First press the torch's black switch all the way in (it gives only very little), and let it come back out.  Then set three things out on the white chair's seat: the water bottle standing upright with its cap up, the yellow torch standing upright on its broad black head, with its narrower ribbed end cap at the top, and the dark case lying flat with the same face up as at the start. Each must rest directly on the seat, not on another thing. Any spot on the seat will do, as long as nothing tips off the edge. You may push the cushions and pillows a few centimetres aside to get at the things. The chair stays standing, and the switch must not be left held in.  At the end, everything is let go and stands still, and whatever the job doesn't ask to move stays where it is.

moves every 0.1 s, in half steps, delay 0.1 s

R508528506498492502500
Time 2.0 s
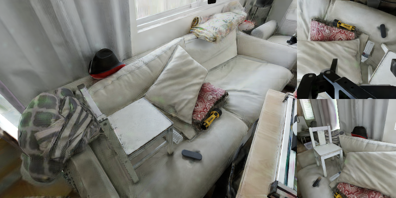C543 R551524385526596509454520414088e635449317

R518556512498484502500
R526580520496476504500
R528566517496480504500
R534566519498476504500
R536566519498474506500
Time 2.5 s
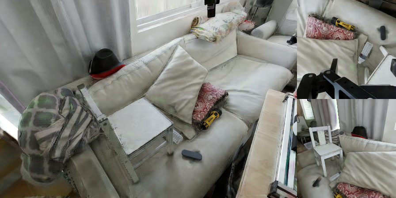C543 R552535386524597508461517410088e636449318

R540574521498470506500
R536558517500476506500
R536560519500476504500
R536564519500474506500
R538574523500470506500
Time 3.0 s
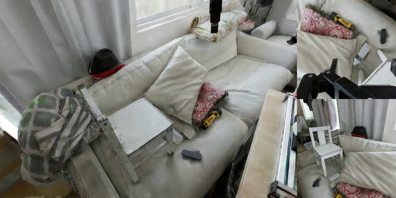C543 R557548389520598508473513405088e638449318

R534558519500476504500
R536562521500476504500
R534564521500474504500
R536576525500470506500
R530560521500476504500
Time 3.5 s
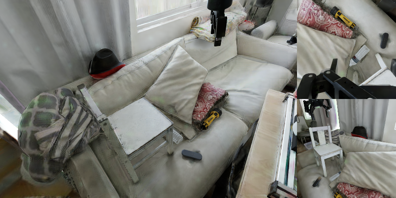C543 R561561392516598509487511401088e638449319

R530566523500476504500
R528572525498474504500
R531584529498472504500
R526568526498478502500
R528572525498476502500
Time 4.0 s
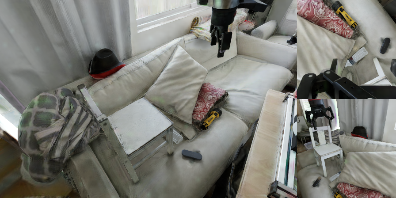C543 R567575395512599509501508400088e637449321

R526574526498474502500
R530584527498472502500
R526568524500478502500
R528572525500478502500
R528576525500476502500
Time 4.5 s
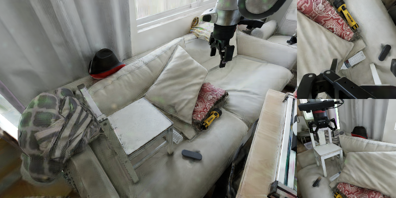C543 R571588397509599508514506401088e632450328

R532586527498474502500
R528568523498480502500
R528572523498480500500
R528576523498478502500
R530586523498476502500
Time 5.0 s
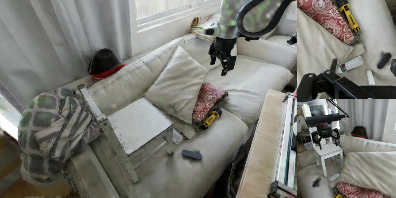C543 R576601400506600507525505403088e625452335

R526572520498482502500
R526576520498482502500
R526580522496482504500
R528588523496480504500
R522572520498484502500
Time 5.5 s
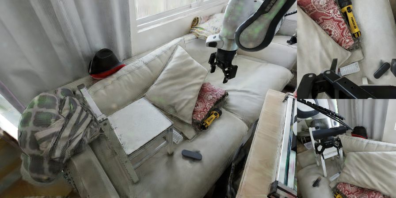C543 R582616403504600506538504408088e616457347

R520576520498484502500
R518580522498484502500
R520590526496482504500
R516574524498486502500
R516580526498484502500
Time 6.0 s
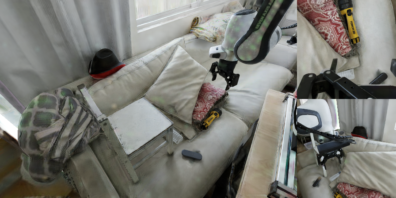C543 R587628404503600504546502411088e611464357

R516584526498482504500
R518592526498480504500
R514576524498484504500
R516582524498482504500
R516586526498480504500
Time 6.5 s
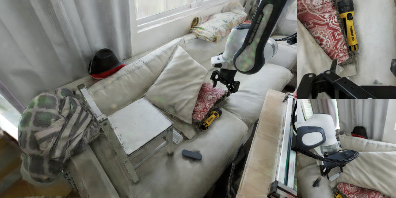C543 R592641406503600503553501415088e608474370

R518594526498478504500
R514578524498482504500
R514582524498482504500
R516586524498482504500
R516590526498480504500
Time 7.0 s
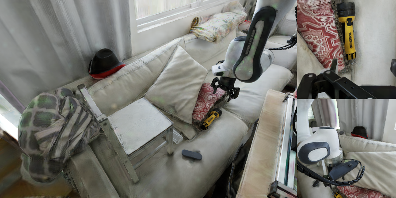C543 R597654408502600501561499421088e608486380

R512578524500482504500
R512572522500484506500
R510564522500486506500
R508556520500486504500
R506548520500488504500
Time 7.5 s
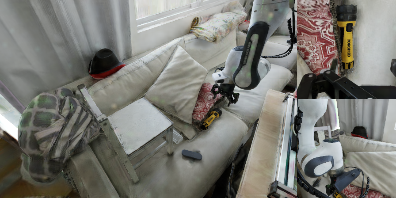C543 R601666410501600499567498426088e609498387

R502542518500488504500
R500534516502490504500
R500530516502492506500
R500528514502492504500
R502526514500492504500
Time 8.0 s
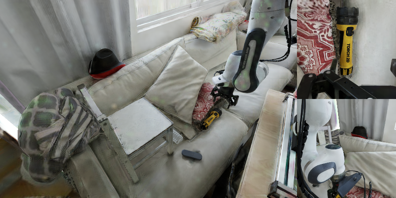C543 R603673411501600499570498429088e610504391

R502526514500492504500
R500520514500492504500
R498514512502494504500
R496510510502496504500
R494506510502496504500
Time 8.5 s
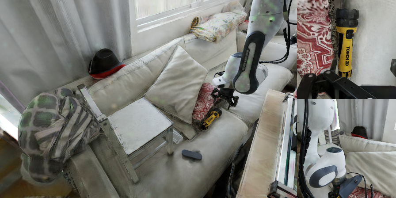C543 R604675411501600498571498430088e611507392

R494506510502496504500
R494506510502496504500
R494506510
R494506508
R496506508
R496504508
R498504506
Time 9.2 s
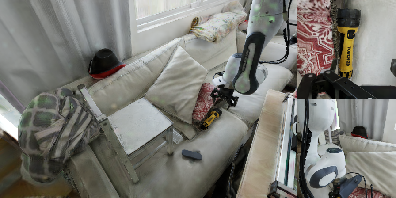C543 R604676412500600499572499430088e611507392

R498502506
R498502506
R498502506
R498502506
R496502506
R498504504
R498504502
R496502500
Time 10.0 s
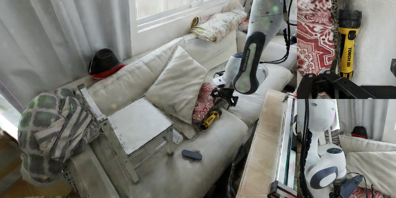C543 R604676412500600499572500431088e611508392

R496502500
R496502500
R496502500
R496502500
R496500500
R496500500
hold
R498524508500502500460
R500548516500504500460
R504570520500506500460
R506584524500508498460
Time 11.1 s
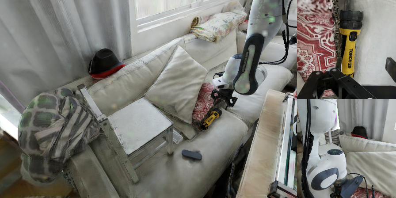C543 R604679414500600500572500431065e611512393

R506590524500510498460
R502588526502512498460
R498568522502512498460
R496556516502510498464
R496548512502508500474
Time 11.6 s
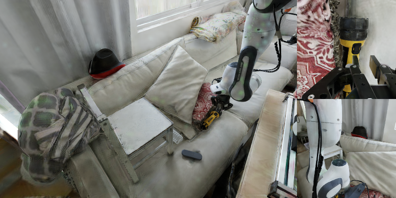C543 R605692416500600500571500429021e612523396

R496542510500508500484
R496540508500508500494
R498536508500508500500
R498532506500508498500
R498524506500506498500
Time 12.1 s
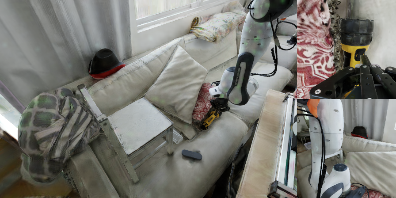C543 R605698417499600500570500429000e613530396

R498520506500506498500
R498520506500506498500
R498522506500508498500
R498524506500508498500
R498524504500508498500
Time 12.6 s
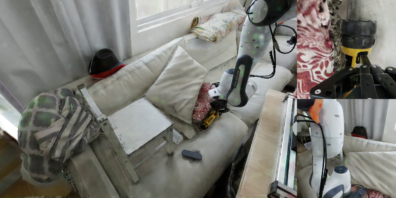C543 R605701418499600500570500429000e612533396

R498522504500506498500
R498522504500506498500
R498522504500506498500
R498522504500506498500
R498522504500506498500
R498522504500506498500
R498522504500506498500
R498522504500506498500
R490508496508506490540
R482494488514506484540
R474484480520506478540
R468474477524504474540
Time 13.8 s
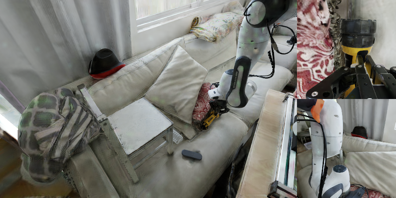C543 R603701417503600503570501428021e604534392

R466478477524504474533
R470484483524504476523
R474494496520506480515
R480502510518506484505
R484504526512506488500
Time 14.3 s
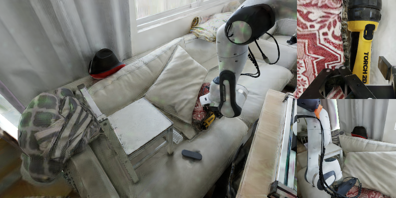C543 R595700411514598513570499429054e581535379

R481502544510506492500
R475500556508506496500
R465498567508506498500
R457498573508506500500
R453498577508506500500
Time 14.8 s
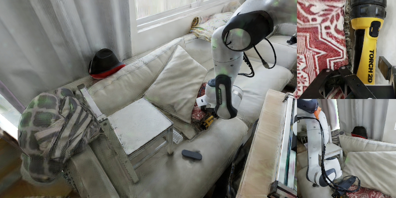C543 R592702413519597514570497429054e577537374

R459498567508506500500
R461496561508506502500
R479496540510506504500
R498496520510506504500
R514498504510506504500
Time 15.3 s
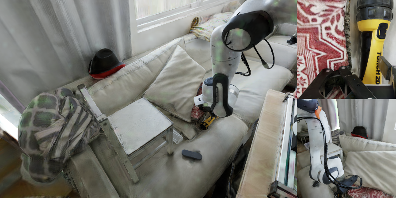C543 R591702415520597514570496429054e577537374

R526498490510504504500
R528496488508504502500
R528500486506506500500
R526504490506506498500
R518510498506506498500
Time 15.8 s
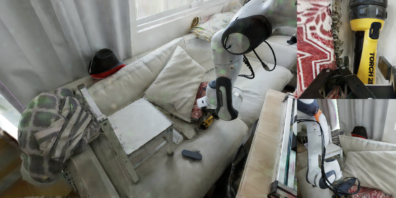C543 R594704412517597515570499429054e577540374

R512514504506506498500
R506516508506504498500
R500512514506504498500
R498512516506504498500
R498512516506506498500
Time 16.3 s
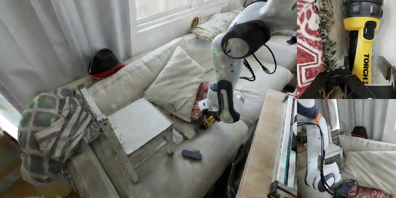C543 R596707410518597515570498429054e578543374

R498514516506506498500
R500516514506506498500
R500514514506506498500
R500508514506506498500
R500502514506506498500
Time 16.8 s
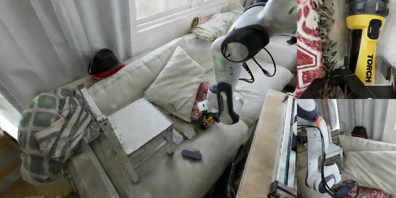C543 R596710411517597515570499429054e578546373

R500498514506506498500
R500496514506506498500
R500496514506506498500
R500496514506506498500
R500496512504504498500
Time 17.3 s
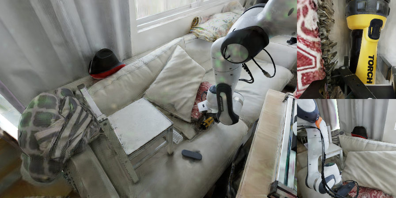C543 R596710411517597516569499428054e578547373

R502496510
R502498508
R502498506
R502498506
R502498506
R502498506
R502498506
R502498504
hold
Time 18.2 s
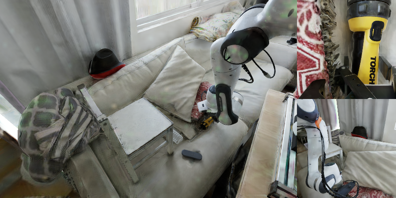C543 R596710412518597517568500427054e577547372

hold
hold
hold
R500500502500500498460
R500500500500500500460
R500498500500500500460
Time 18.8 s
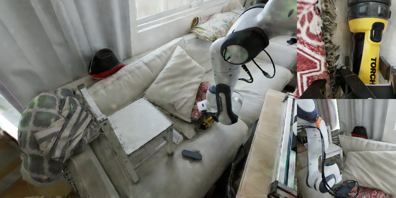C543 R596710412519597517568500427047e577547372

R496498502502500502460
R496450502502500502460
R496402502502500502460
R490356498500500502490
R484322490496500504490
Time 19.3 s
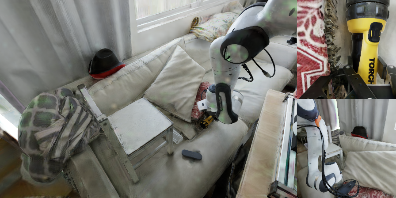C543 R596705414519596519568501427043e576541372

R486350480494500504490
R469350465486498508490
R455354455480496510490
R427354447472496514490
R403352444468496519490
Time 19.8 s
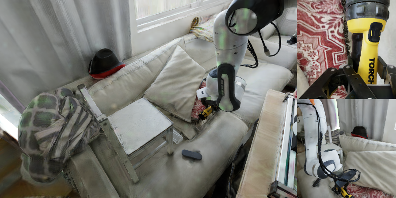C543 R588683414516598516567501426043e577520373

R425382455474496516490
R423382459474494518490
R419384455472492520490
R401378450468490523490
R389368454468490527490
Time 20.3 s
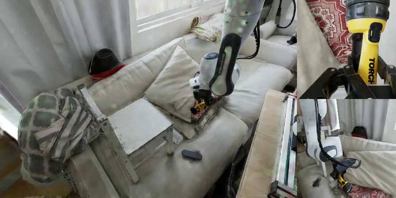C543 R569667407505600499566496425043e590500377

R387360462472490526490
R389360466474488526490
R391366466474488524490
R389370464472490524490
R383378466472490526490
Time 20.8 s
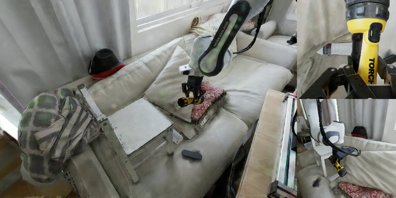C543 R549649401492598482568493427043e606489381

R379382468473490528490
R391400472476490526490
R404416476478490526490
R412430478480492524490
R434450485484492520490
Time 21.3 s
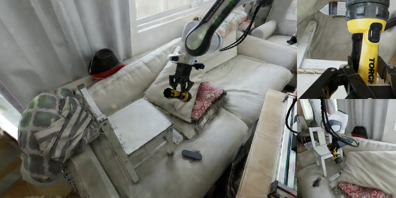C543 R528631394479592467570490429043e614487383

R432456485484492522490
R426454485482492524490
R414450482480492526490
R428456487484492524490
R424456485484494526490
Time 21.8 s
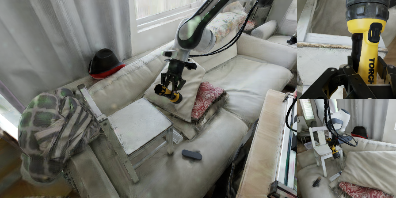C543 R515625390470585456571490431043e616491386

R418454483482494526490
R410450480481494530490
R424456485484494526490
R420458485483494528490
R418458483481494530490
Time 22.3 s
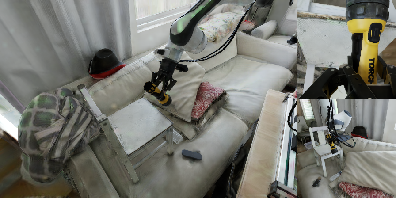C543 R501620385460575447573491432043e615500391

R406452480479494532490
R422456487483494528490
R418456487483494530490
R414454486483494532490
R402450480481494534490
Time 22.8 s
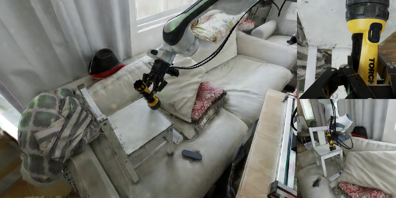C543 R489617381453563439574491434043e614509394

R416456485485496530490
R412456484485496530490
R408454484483496532490
R400448482481496534490
R416454489485496530490
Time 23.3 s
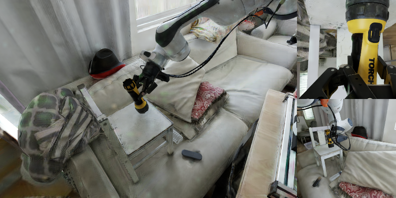C543 R475613376446549432576493435043e610521395

R412456490485496530490
R408458488483496532490
R400454486481498534490
R418482493485498530490
R440506501490500524490e445552469
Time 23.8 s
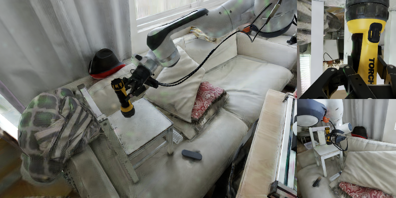C543 R459610370441531426577495437043e602535392

R460516511496500520490e456534475
R476516516500498516490
R482506518504498514490
R486498516506496512490
R488492514506496510490e476488488
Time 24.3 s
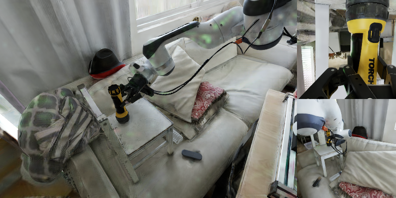C543 R456618369439525425577495436043e596543388

R490492512506496510490e476482488
R490492512506496510490
R494498512510496508490
R496502512512496506490
R496504514512496506490e478476490
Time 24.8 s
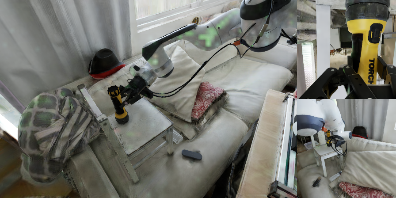C543 R455619369438522425577495436043e594544387

R498506514512496506490e476474488
R498506514514496504490
R498506516516496502490
R500506518518496502490
R502506518516498502490
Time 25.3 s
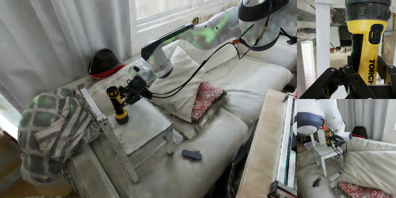C543 R454619369438520424577495436043e592543386

R502504518516498502490
R502504518516498502490
R502504518516498502490
R502504518516498502490
R502504514516498502514
R500502508514498502500
R500502504510498502540
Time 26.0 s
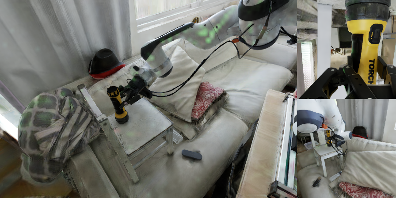C543 R454620370438522424577498436046e591542385

R500496498506498502540
R498492496504500502530e492478496
R498488496502500502521e490476496
R516480518502500502512
R535472539
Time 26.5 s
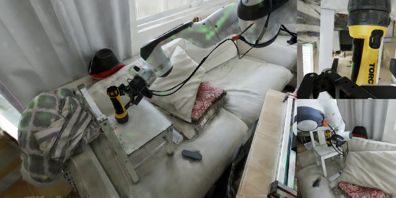C543 R455621371438525426577500436088e591540385

R553464557
R567460565
R581464555498498496500
R587470540500498492500
R598484512502502480500
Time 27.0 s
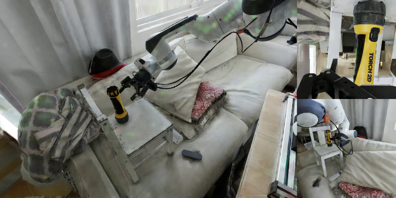C543 R462619384436527428575500434088e595535388

R606494488503506470500
R594498474503508468500
R597504460505510462500e544376505
R601508454505512456500
R587504454505510462500
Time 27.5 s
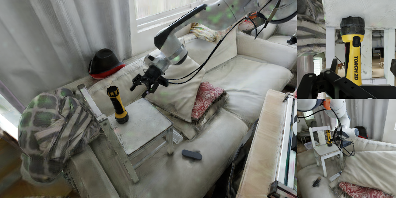C543 R476621387437538432570491429088e603523392

R593506452505510460500
R599508452507512458500
R585506456505510464500
R591506452505512462500
R597508450505514460500
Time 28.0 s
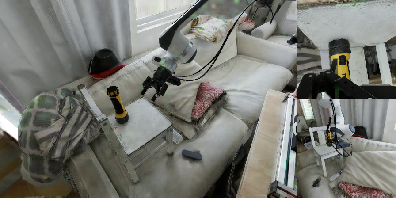C543 R489626384442555440561480423088e605508390

R583506455505512466500
R589510450505512462500
R591514448507514458500
R577510451505510464500
R579516447507512462500
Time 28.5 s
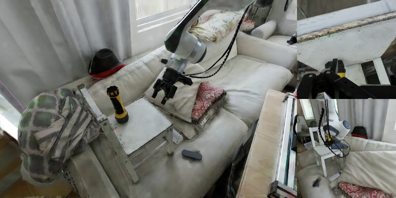C543 R504630380451570448546470416088e605496385

R583520445507514460500
R575518447507514466500
R577526441507516466500
R579534439509518466500
R573532441507516468500
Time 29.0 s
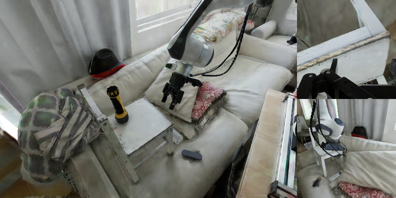C543 R514635377460581457532468411088e601489379

R573540437509516468495
R571544433511518468495
R565544435512518472500
R565550431512520472500
R565556429512522474500
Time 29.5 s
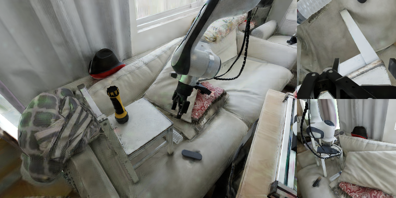C543 R525644371471590468514471405083e594488373

R561560431512522474500
R559570427512522476492
R555578423512522476492
R553584423512522478493
R553588421514524478495
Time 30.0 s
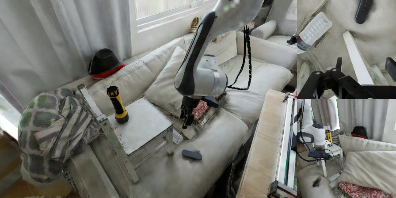C543 R535654363481596481496480402075e585492368

R553590423514524478495
R547586425512524480495
R531568439508518484500
R523560448506516488500e451560467
R519552454506514490500
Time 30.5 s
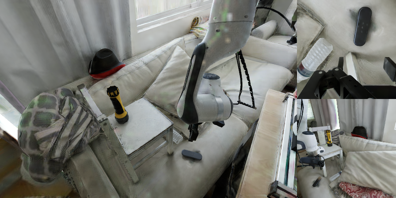C543 R544668354493600494480492402070e573504362

R519548456506512490500
R517544454504508492500
R515542456502508494500
R515536458502508494500
R517534462500508494500
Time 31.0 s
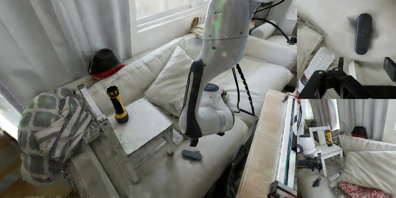C543 R546673351497600499474498403070e567508356

R517532462500508494500
R515532462500506494500
R515530460500506494500
R513526462498504496500
R511522464
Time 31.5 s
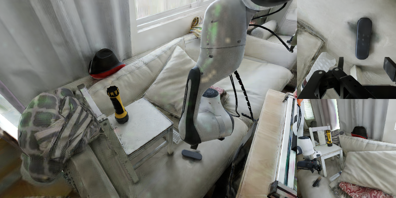C543 R547676350500600501471501404070e565511353

R511518468
R511516470
R511516470
R509514470
R504510476
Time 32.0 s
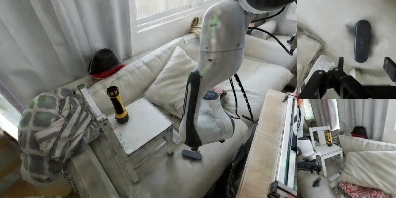C543 R548677349501600501470501404070e564513352

R500504480
R498502484
R498502484
R498502482e498502498
R498502482e498502498
R498502482
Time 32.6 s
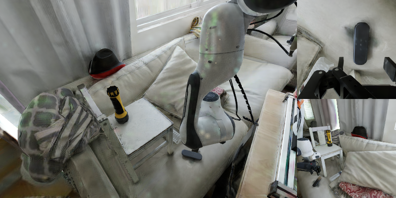C543 R549678348501600501469501405070e564514352

R500502484
R500502484
R500502486
R500502486
R500502486
R500502486
R500502486
R502502486
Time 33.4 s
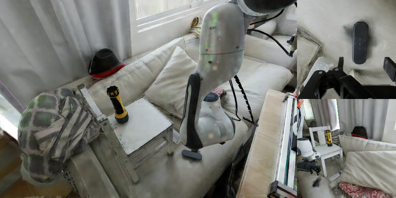C543 R548678347501600501469501405070e564514352

R506500488
R506498490
R506498494
R504496494
R504496494
R504518494500500500490
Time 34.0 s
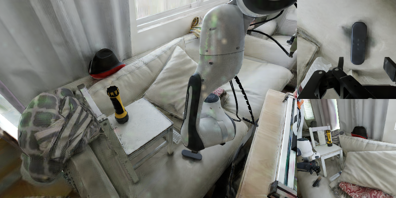C543 R548678347500600500470500405070e563515352

R502540494500500498490
R502562496500500498492
R498578500
R494584502
R494582506
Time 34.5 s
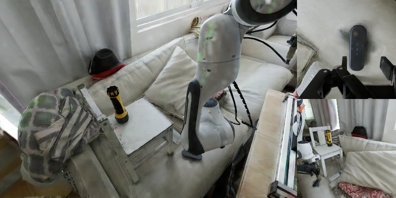C543 R549685345502600499470500405060e562520352

R492566506
R492556508e492550486
R490546506e492540484
R492538504
R494532500
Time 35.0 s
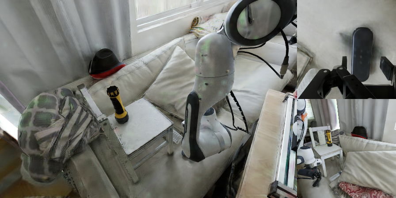C543 R549696346502600500470500405060e561530351

R492530502
R492528504
R494526504
R496526504
R496522502
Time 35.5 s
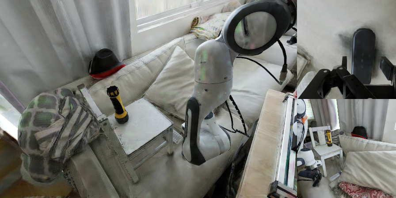C543 R549700346502600500470501405060e561534350

R496518502
R494514502
R494510502
R494506502
R496506502
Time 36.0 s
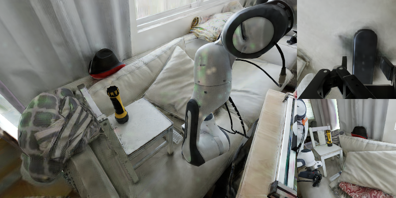C543 R549701346501600500470501405060e561536350

R496506500
R496506500
R496506500
R496504500
R496504502
R498504502
R498504502
R498504500
R498504500
R498504500
R498504500
R498504500
R498504500
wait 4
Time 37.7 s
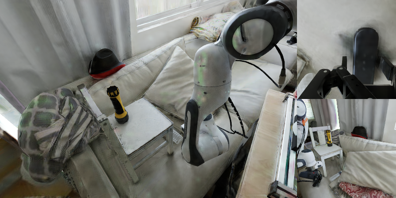C543 R548702346501600500470501405060e561537349

hold
R500498500498500500460
R500498500500500500460
R500498500500500500460
R500498500500500500460
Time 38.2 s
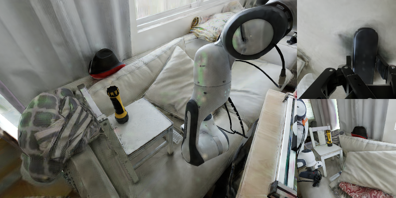C543 R548702346501600500470500405042e561537349

R500498500500500500463
R500498500500500500463
R500498500500500500463
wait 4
R500450500
R498404500
R486358494500498500490
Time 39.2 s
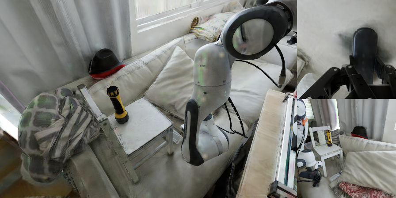C543 R548701346501600500470500405037e561535349

R478326488
R486354482
R478352474498496498490
R476354474500492496490
R466346475500492496490
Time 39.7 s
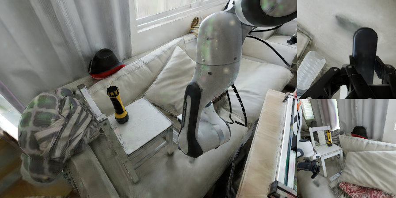C543 R541680345500600500472500404037e561514342

R453334471502492498490
R447326465502492500490
R451324463502494500490
R451334471500494498490
R450344483498494498490e585386432
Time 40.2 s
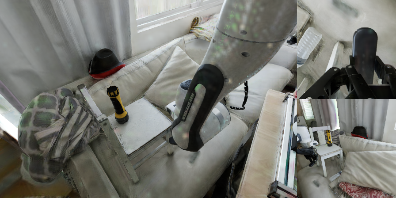C543 R525651339499600502479502402037e566489315

R450376505496494496490e564418473
R450406523496496496490
R449430535496496496490
R461458531
R451476535496498496490
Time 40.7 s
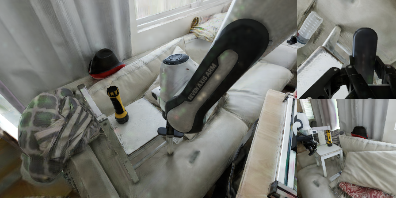C543 R514634341500600501483501401037e574478307

R443486539494498496490
R429492549494498496490
R441500547
R437508553496498496490
R433514557496498494490
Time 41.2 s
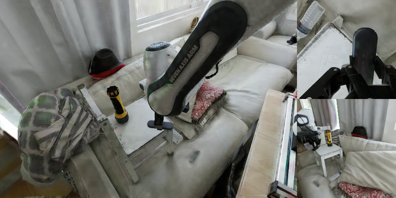C543 R503629348501600498484498401037e572481310

R425516561496496494490
R435516553496496496490
R449534545e463554541
R463548533
R472552520
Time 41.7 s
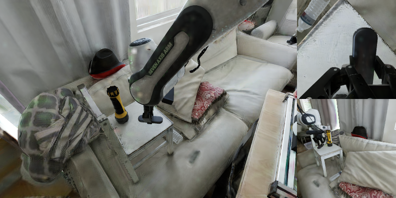C543 R493630356503600497485498401037e568486314

R480554512
R486548506
R488542504
R488536502
R488532504
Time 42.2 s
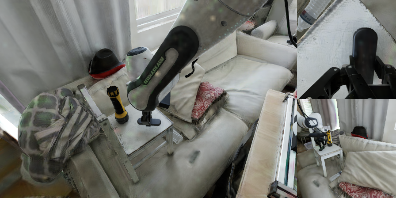C543 R492638357505600498486498401037e564493316

R488530504
R488528504
R488528504
R488524504
R488522504
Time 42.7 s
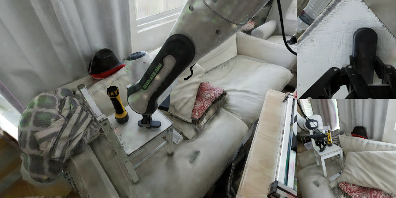C543 R492641357506600497486498401037e563495316

R488518504
R488514504
R488512504
R488510502
R490510502
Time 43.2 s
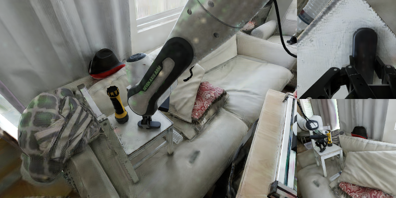C543 R491643357505600497486498401037e562496317

R494506502
R494504500
R496504498
R496504498
R496504498
R496504500
R496504500
R498504500
R498504498
R498504498
R498504498
R498504498
R498504498
R498504498
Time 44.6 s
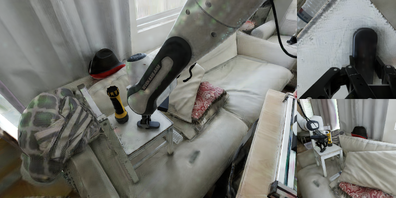C543 R491643358504600496485497401037e562497318

R498500498500500500516
R500496498500500500516
R500496498500500500525
R500494500500500500519
R500472500500500500514
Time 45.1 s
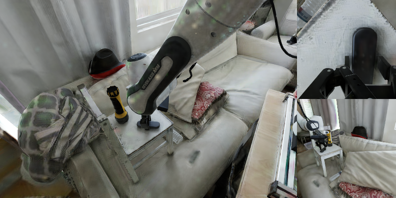C543 R490643358504600496486497401056e562497318

R502450500500500500505
R512434504500504498508
R526418508500508498500
R562422513500516496510
R592430516500524494506
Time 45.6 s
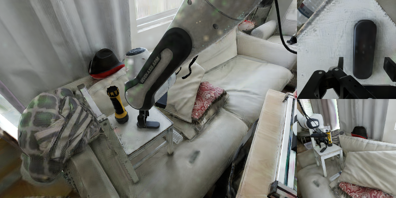C543 R488637360501600497484497401071e564493319

R610440516500530494505
R618448516502534496500
R620452518502536498500
R618456514502534498500
R618458514502536498508
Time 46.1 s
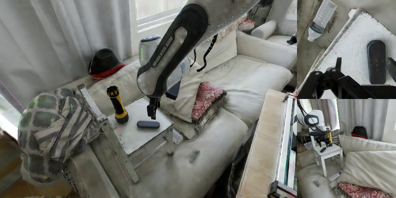C543 R502631366502600497469498405076e569484319

R616458514502536500508
R610458512502534500507e560432507
R588464500500526500500e552442507
R578466497498522500500
R568468497498520500500
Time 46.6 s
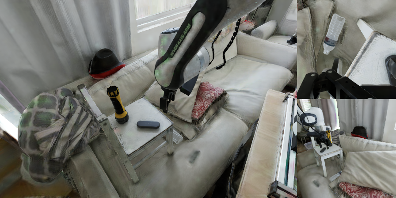C543 R518628372501600499452500412084e575477320

R564470499498520500500
R560472499498518500500
R554474495498516500500
R548476493498514500500
R544478491498514500500
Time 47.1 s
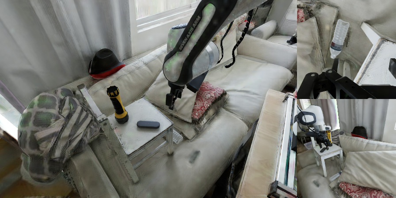C543 R525626374501600500446500416084e578474321

R542480491498514500500
R540480491498512500500
R538480491498512500500
R532480489498510500500
R528482488498508500500
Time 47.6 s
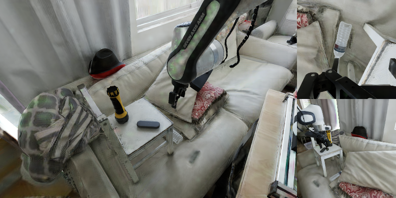C543 R528625375501600500442500419084e580472322

R524482486498506500500
R522484486498506498500
R522484486496506498500
R522484486496506498500
R522484486496504498500
R522484484
R522484484
R522484484
R522484484
R522484484
R520486484
R514488486
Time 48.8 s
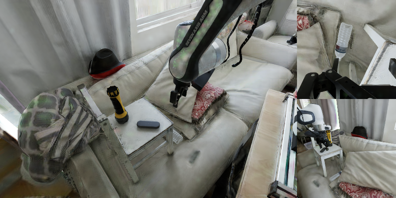C543 R530624375500600499440500420084e581471322

R508492490
R506496494
R506500498
R504502498
R504502498
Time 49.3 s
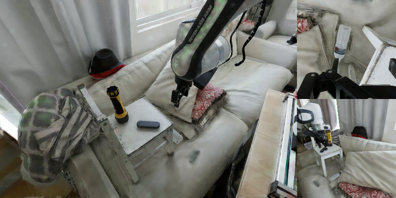C543 R531623373500600498440499420084e582470322

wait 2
R504504504502502498500e496504500
R510516518506502494500e488510508
R517532540512504490500e476524518
R525556564516506488500e461540537
R531584583520508486500e447560555
R534612589522508486500e435580575
R530634585520510486500e432598591
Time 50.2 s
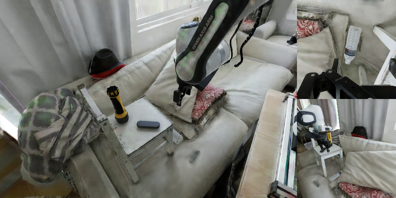C543 R536628380506600505437507423084e580472326

R521652570516510492500e434612605
R515664548508512498500e442620617
R508670524500512504500e456626625
R500668500494514510500e472626627
R490656480488514514500e488622624
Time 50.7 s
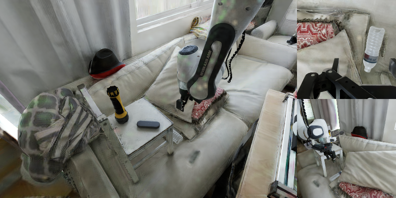C543 R543650390511599511432516428084e573487343

R481640464484516518500e500614614
R475618456484516520500e508602600
R471594459484514518500e511588582
R471570467488510516500e509568558
R474548478492506510500e505550538
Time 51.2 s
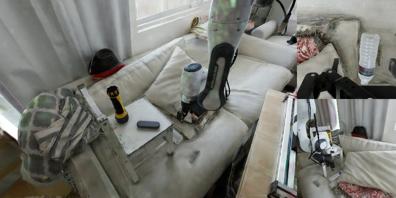C543 R544670384503600502425504434084e573502360

R476532486496502508500
R480524490496502506500
R482522492496500506500
R484522492
R486522492
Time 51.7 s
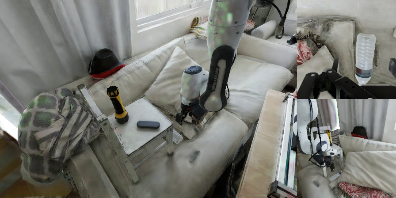C543 R543672383502600502424502435084e573504363

R488522492
R488522492
R490522494
R490518494
R490516494
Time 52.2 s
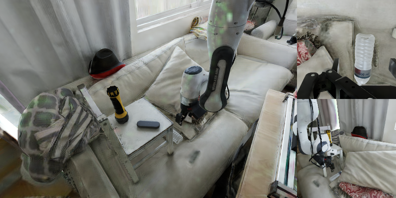C543 R542672383501600501424501435084e574505364

R490514494
R490514494
R492514496
R494514496
R496512498
R496508500
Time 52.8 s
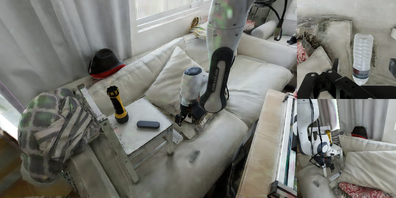C543 R541674382500600500424500435084e574506365

R496504500
R496504500
R498502498
hold
hold
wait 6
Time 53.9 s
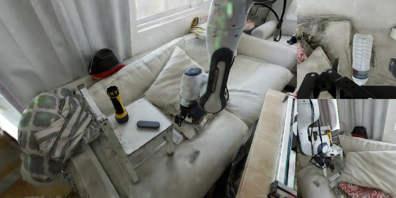C543 R541674382500600500424500435084e574508365

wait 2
R486528502500500500482
R472554504500502498482
R466568505500502498485
R460586505500502498495
R458594507
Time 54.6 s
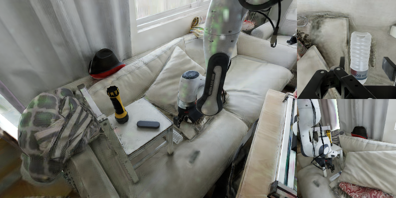C543 R537681382498600500424499435066e572514366

R460588509
R458592511
R458594511
R464578511
R472574510
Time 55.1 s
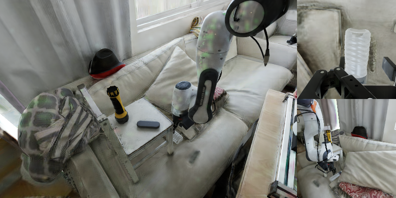C543 R531694383498600500424498435066e570528366

R478570512
R486564510
R490560508
R494552506
R494546504
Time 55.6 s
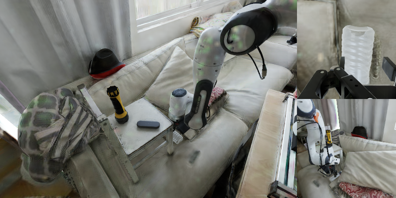C543 R528706384498600500424499435066e571540366

R496536504
R496530502
R496520502
R496516502
R508510512500500496514
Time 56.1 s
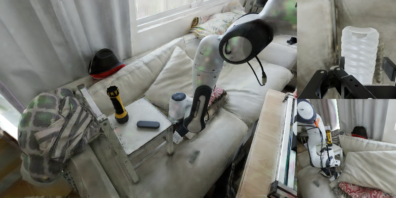C543 R528711384498600501424499435066e571546365

R520508520500500496514
R528508525500500496519
R533508531500500496510
R533508531500498496508
R531508531
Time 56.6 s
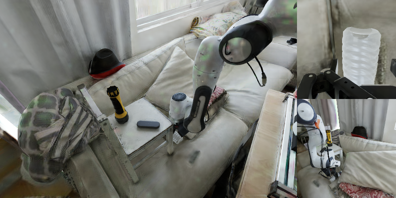C543 R529712384498600500423498436088e572547366

R526506528
R522506526502498494500
R514512518502498494492
R508514512502498494492
R502518506502498494493
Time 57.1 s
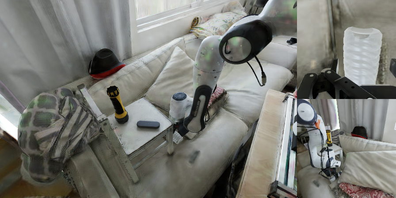C543 R529712385498600499423498436083e573547367

R498518500502498494500
R496518498502498494500
R494514496502498494500
R494516496502498494493
R494518498502498494493
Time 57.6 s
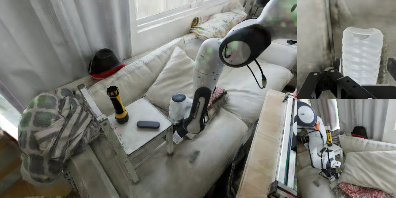C543 R528714385498600500423498436079e573550366

R496520498502498494495
R498516500
R498512500
R500506500
hold
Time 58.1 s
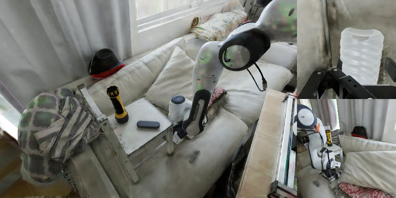C543 R528717384498600500424498436073e573552365

hold
hold
R500502500500500496460
R500502500500498496460
R502504500502498496460
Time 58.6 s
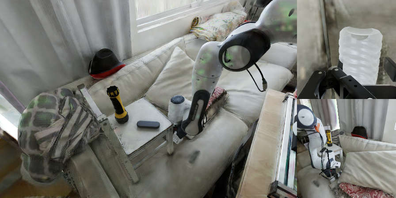C543 R527716384498600500423499436065e572552365

R512502500500498496460e494498492
R514504500500498496460
R514504500500498496460
R514504500502498496460
R514504500
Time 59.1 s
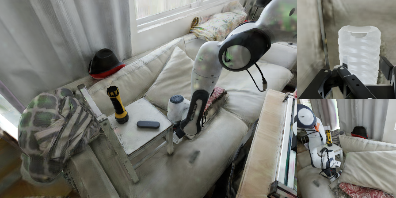C543 R526716384498600500423498436058e572552364

R514504500
R514504500
R514504498
R542468485
R567432471
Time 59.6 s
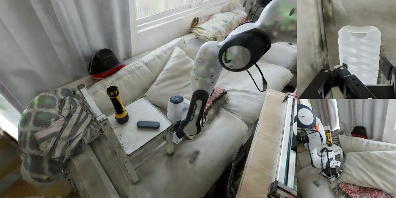C543 R526716384498600500423499436058e571549364

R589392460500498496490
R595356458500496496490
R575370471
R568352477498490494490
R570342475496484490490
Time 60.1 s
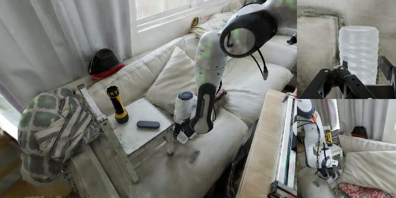C543 R536702379499600500425499434050e569535364

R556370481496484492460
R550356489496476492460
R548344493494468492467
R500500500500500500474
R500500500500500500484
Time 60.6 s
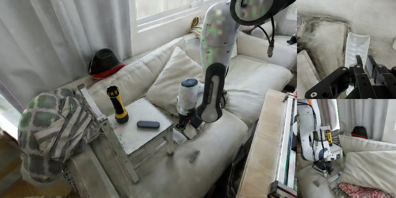C543 R540685379501600499432500427011e570519364

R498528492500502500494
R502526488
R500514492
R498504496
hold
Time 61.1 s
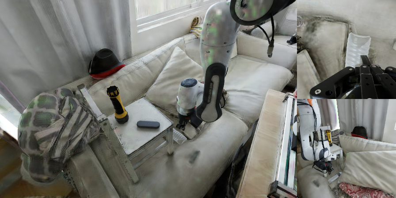C543 R540687379502600499433501426000e570519365

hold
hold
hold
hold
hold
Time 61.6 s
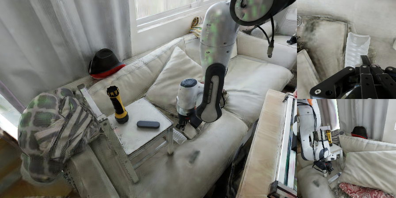C543 R539687379502600499432501427000e570519364

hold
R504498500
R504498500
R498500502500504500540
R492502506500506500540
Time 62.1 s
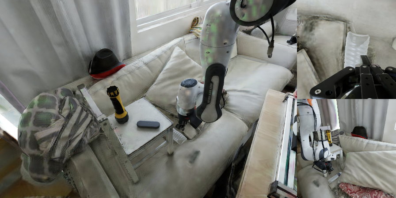C543 R539687378501600499432500427001e570519364

R486506508500506502540
R480508508500508502540
R480508506500506502540
R478510504500506502540
R478510504500506502535
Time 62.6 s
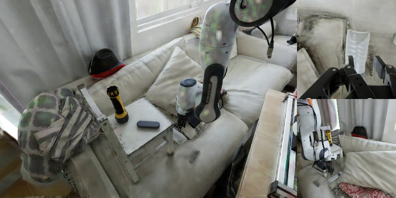C543 R538687380501600500429500430045e570519364

R478510502498504500526
R478510504498506500516
R476512504498506500507
R480510504
R486510502
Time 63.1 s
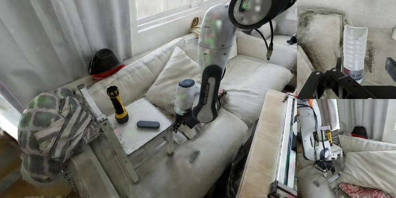C543 R535688381499600501427500432075e569521364

R492508500
R494506500
R496504498
R496504498
R496504498
R496504498
R496504498
R496504498
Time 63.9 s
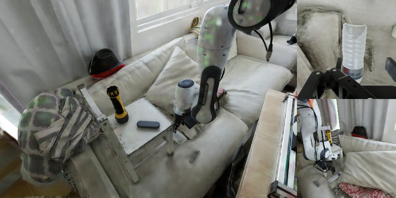C543 R534688381499600501426500432075e569522364

R496504500
hold
hold
hold
hold
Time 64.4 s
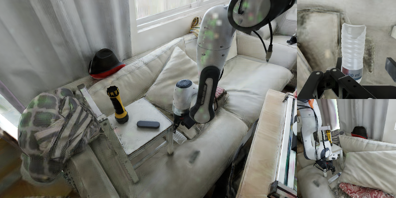C543 R533689381500600500426500433075e569522364

hold
hold
hold
hold
hold
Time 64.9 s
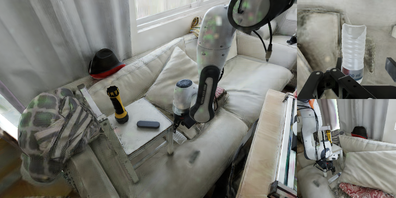C543 R533689381500600499425500433075e570522365

hold
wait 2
R500520502500500500484
R500540504502500500484
R498558506502500500486
R498570508
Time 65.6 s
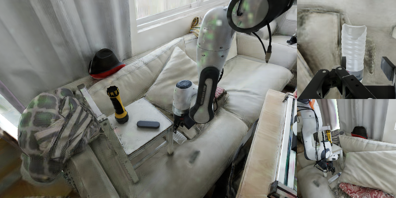C543 R534691381500600499426500433060e570524365

R496576512
R494578514
R494572514
R494566514
R494554512
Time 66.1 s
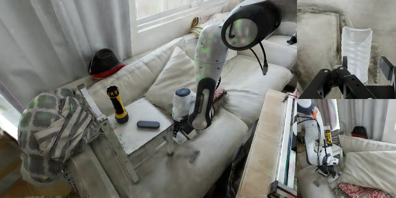C543 R534704381500600499426500433058e570536365

R494546510
R494534508
R494528508
R494520508
R496516506
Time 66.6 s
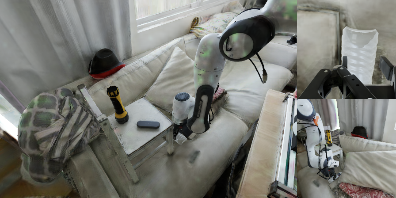C543 R534710382500600500426500433058e570543365

R508510516500500500513
R518508524500500500513
R525508530500500500528
R531508533502500500518
R529508533502500500517
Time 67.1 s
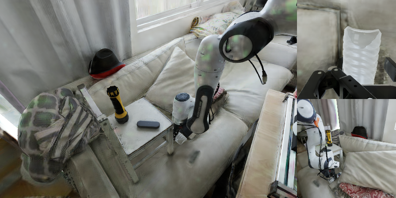C543 R534711382500600499426499432076e571545366

R529508533504502500508
R525508532
R522508528
R512514518504500498492
R504516512504500498492
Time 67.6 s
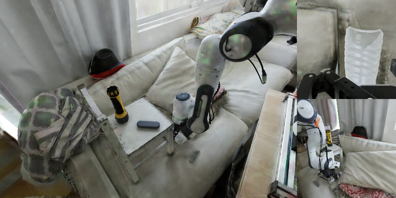C543 R534711383500600498426499433087e572545367

R500520506504500498493
R496522500
R494522498
R496520498
R496520500504502500493
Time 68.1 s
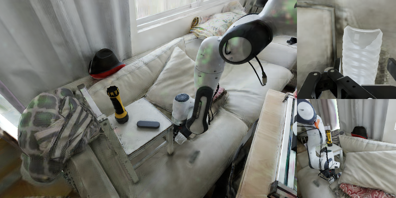C543 R533713382500600499427499432080e572547366

R496522502504502500493
R496522502504502500494
R494518502
R494514502
R494508502
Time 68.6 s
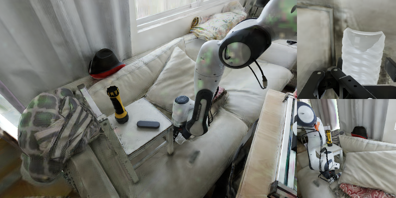C543 R534716382500600499427499432072e572550365

R496504502
R496502502
R496502502
R498502502
R498502502
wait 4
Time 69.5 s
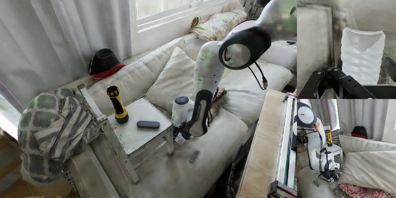C543 R533717382500600499427499432072e572550365

R500502504
R500502504
R500502504
hold
hold
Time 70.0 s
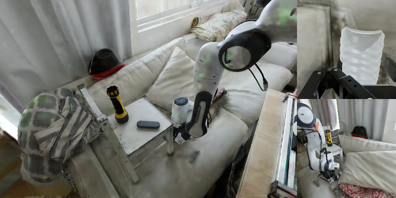C543 R533717382500600500426500432072e571551364

hold
hold
R502500502500502500460
R502500500500502500460
R502500500500500500460
R500500500500500500460
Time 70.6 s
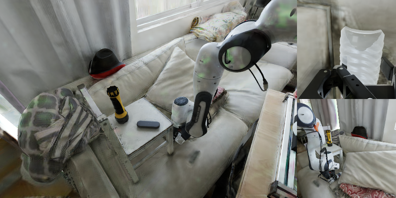C543 R533717382500600500426500433059e571551364

R500500500500500500460
R500500500500500500460
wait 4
R498452502
R498404504
R508358500
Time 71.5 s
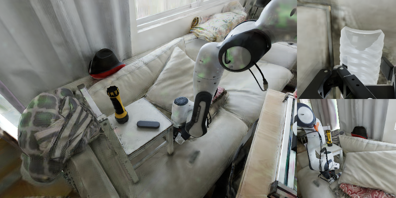C543 R532716383500600501426500433058e571547364

R524322492
R530350485
R561352469
R587354458496496498490
R581386463
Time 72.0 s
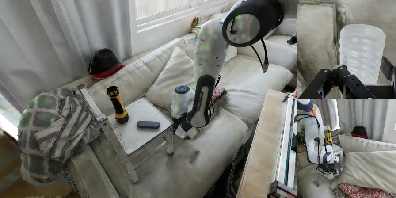C543 R534695383500600501426501433058e569528364

R571366463494488498490
R555346467494478498490
R540320473492468498490
R532348477492472498490
R530340479490470496490
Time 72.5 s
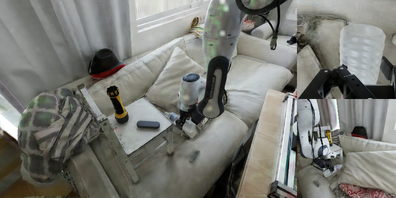C543 R541677380501600500431501428058e572510364

R528334478488464494490
R526320476486458494490
R526354480488466496490
R528346484490466496490
R532342481490462496490
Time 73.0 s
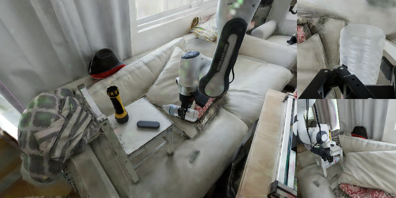C543 R541654380505600495443498418058e585489366

R530326479490456496490
R530360483494466498490
R534354487494466496490
R536350483494462496490
R532332481492458496490
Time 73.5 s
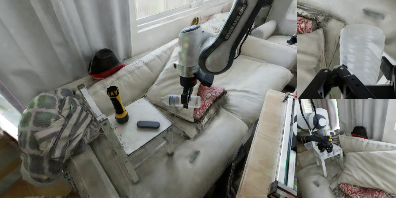C543 R540630379508599490459494409058e600472362

R526320488492454500490
R532364491496464500490
R532368493498462504490
R522390490496460512490
R508394490492456522490
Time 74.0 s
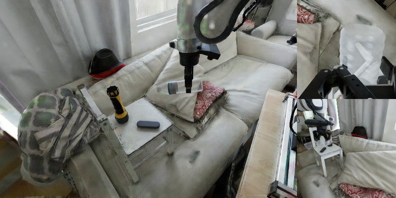C543 R538605377508599486479488403058e612460350

R496422494493460532490
R492448496495464538490
R488486498495470544490
R480512500495476548490
R476530502497480550490
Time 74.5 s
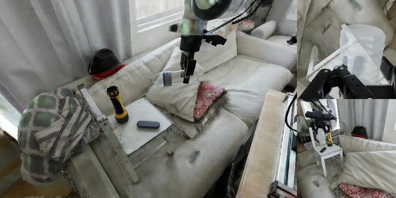C543 R531593375487597477502477403058e617455342

R470538503495480550490
R464544503495482552490
R460546505495482552490
R456546505493482554490
R452544507493482554490
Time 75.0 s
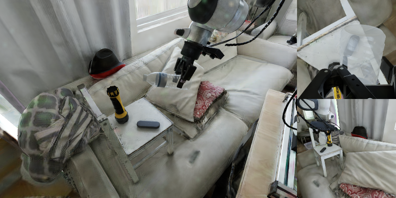C543 R523598374460586469518474405058e618460352

R442540509491484556490
R436536509491484558490
R432536509491486560490
R430534507491486562490
R430532507491488562490
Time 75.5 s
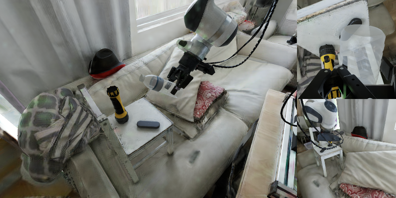C543 R514606373440568458535475410058e624476376

R428530507491488564490
R426526507489488564490
R426522505489488564490
R430524507491486564490
R434526507493486564490
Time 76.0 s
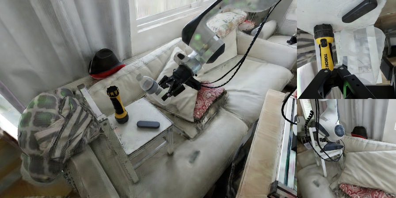C543 R503612373424540448548481415058e632504395

R438526505493486562490
R444522505495488556490
R454518505497490548490
R464516505501492536490
R474514504504492528490
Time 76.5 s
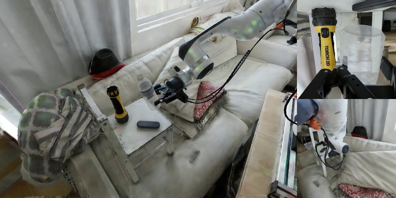C543 R494619373419511442557490419058e632531400

R482510504508492520490
R488506502508492518490e480520496
R492504502510492516490
R494502500510492514490
R494502500508494514490
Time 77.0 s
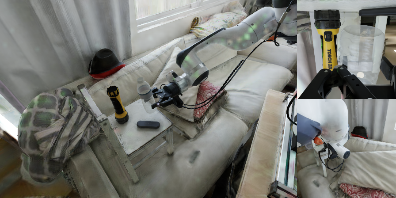C543 R490624373419503441559493419058e629541399

R496496500508494514490
R498492500508494512490
R500488502508494510490
R502484500508494508490
R504484500510494508490
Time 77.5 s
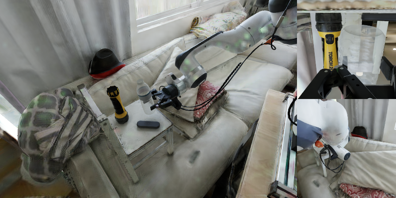C543 R489625373419501441559494420058e628543398

R506484498510494508490
R506484498510494508490
R506484498510494508490
R506484498510494508490
R506494500508494512490
R508504500506494512490
R508508502504496510490
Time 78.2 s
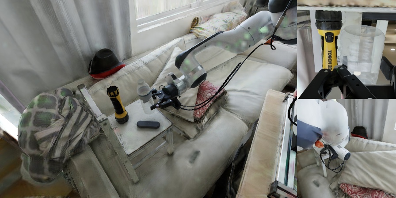C543 R489625373420500440560497420058e627544398

R506516500502498510490
R504518500500498510490
R502514500500498508490e484514496
R500516500500498508490e482510496
R498514500500498506490
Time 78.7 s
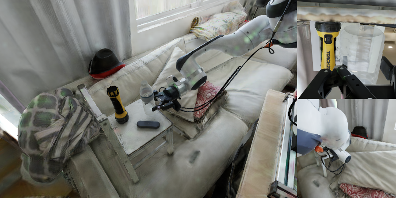C543 R491628373421496439561500421058e627547398

R494508504
R492504504
R494502506
R494504506
R496504506e484490500
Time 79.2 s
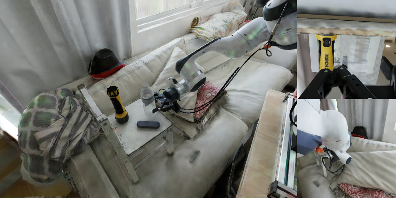C543 R491630373422495438562501422058e625548397

R496504504e484490500
R496504504
R496504504
R496504504
R498504504
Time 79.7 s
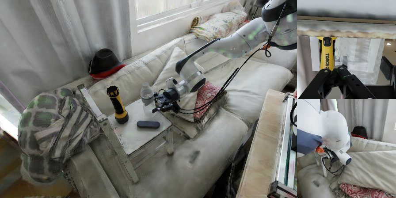C543 R491630373422493438562500421058e624549397

R498504504
R498504504
R498504504
R498504504
R500504504
R502504502
R502504502
R502504502
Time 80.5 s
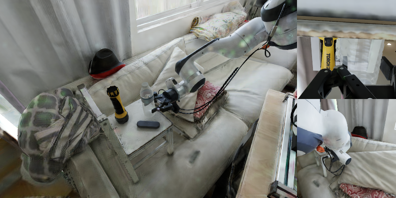C543 R490630373421493439561501421058e623548397

R504504502
R504504502
R504504502
R504504502
R504502502502500498514
R504498502502500498506
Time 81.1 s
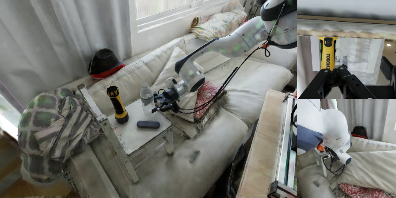C543 R490630373421493439562501421058e623548397

R504498502502500498530
R502496500502500498525
R500492498500500500522
R498492496500500500512
R518482510506500492500
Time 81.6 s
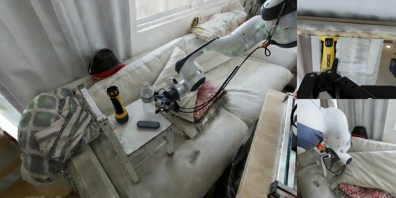C543 R491631374421495438562502421087e623546397

R536474525512502484500
R557462537518500476500
R573450543519500472500
R562454525512498476500
R564458517510498476500
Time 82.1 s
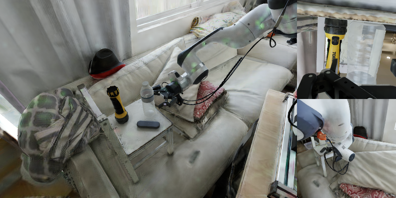C543 R496628382421507440561505421088e626537399

R558466507510498476500e548418501
R554472505508500476500e548428499
R544476497506500482500
R540476495504498484500
R534476493504498486500
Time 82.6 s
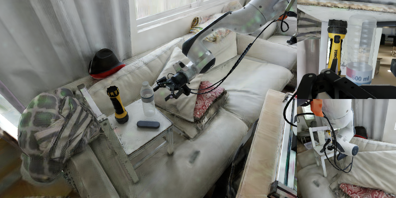C543 R504624388422521441560504420088e631522399

R530478493504498488500
R528478492504496488500
R526478492504496488500
R526480492502498490500e534478497
R526482494502498490500e536478497
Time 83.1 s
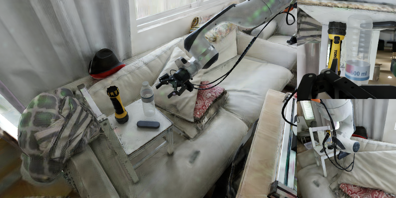C543 R507622390423527442561504421088e632517398

R526482492502498490500
R520484490500498492500
R514484486
R510486484
R508488484
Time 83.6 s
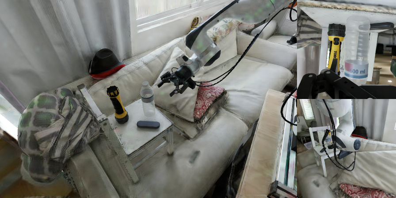C543 R509621391424530442561503421088e634514398

R508490484
R508490484
R508490484
R508490484
R508490484
R508490486
R506488488
R504492492
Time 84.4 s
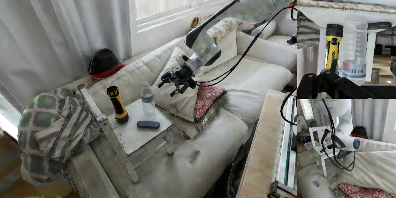C543 R510620390425531442562502421088e634514398

R504494496
R502496496
R500496496
R500496496
R500496496
R500496498
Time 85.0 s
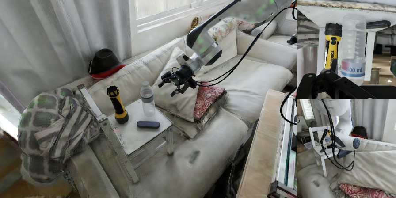C543 R510620389425531441562501422088e635513398

hold
hold
hold
hold
hold
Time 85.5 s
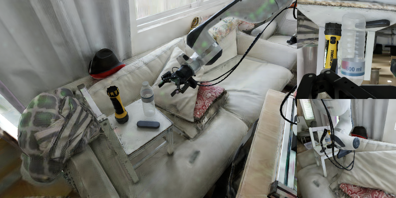C543 R510619389425531441562501421088e636513398

hold
hold
hold
hold
hold
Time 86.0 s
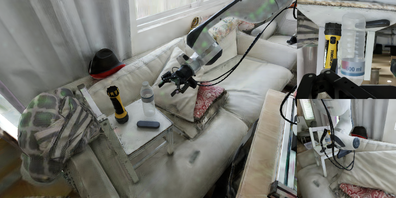C543 R510619389425531441562501422088e636513398

hold
hold
hold
hold
hold
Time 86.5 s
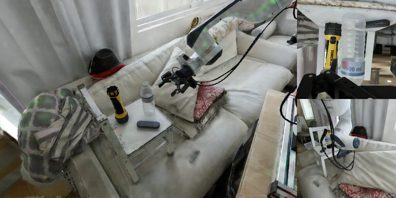C543 R510619389425531441562501422088e636513398

done
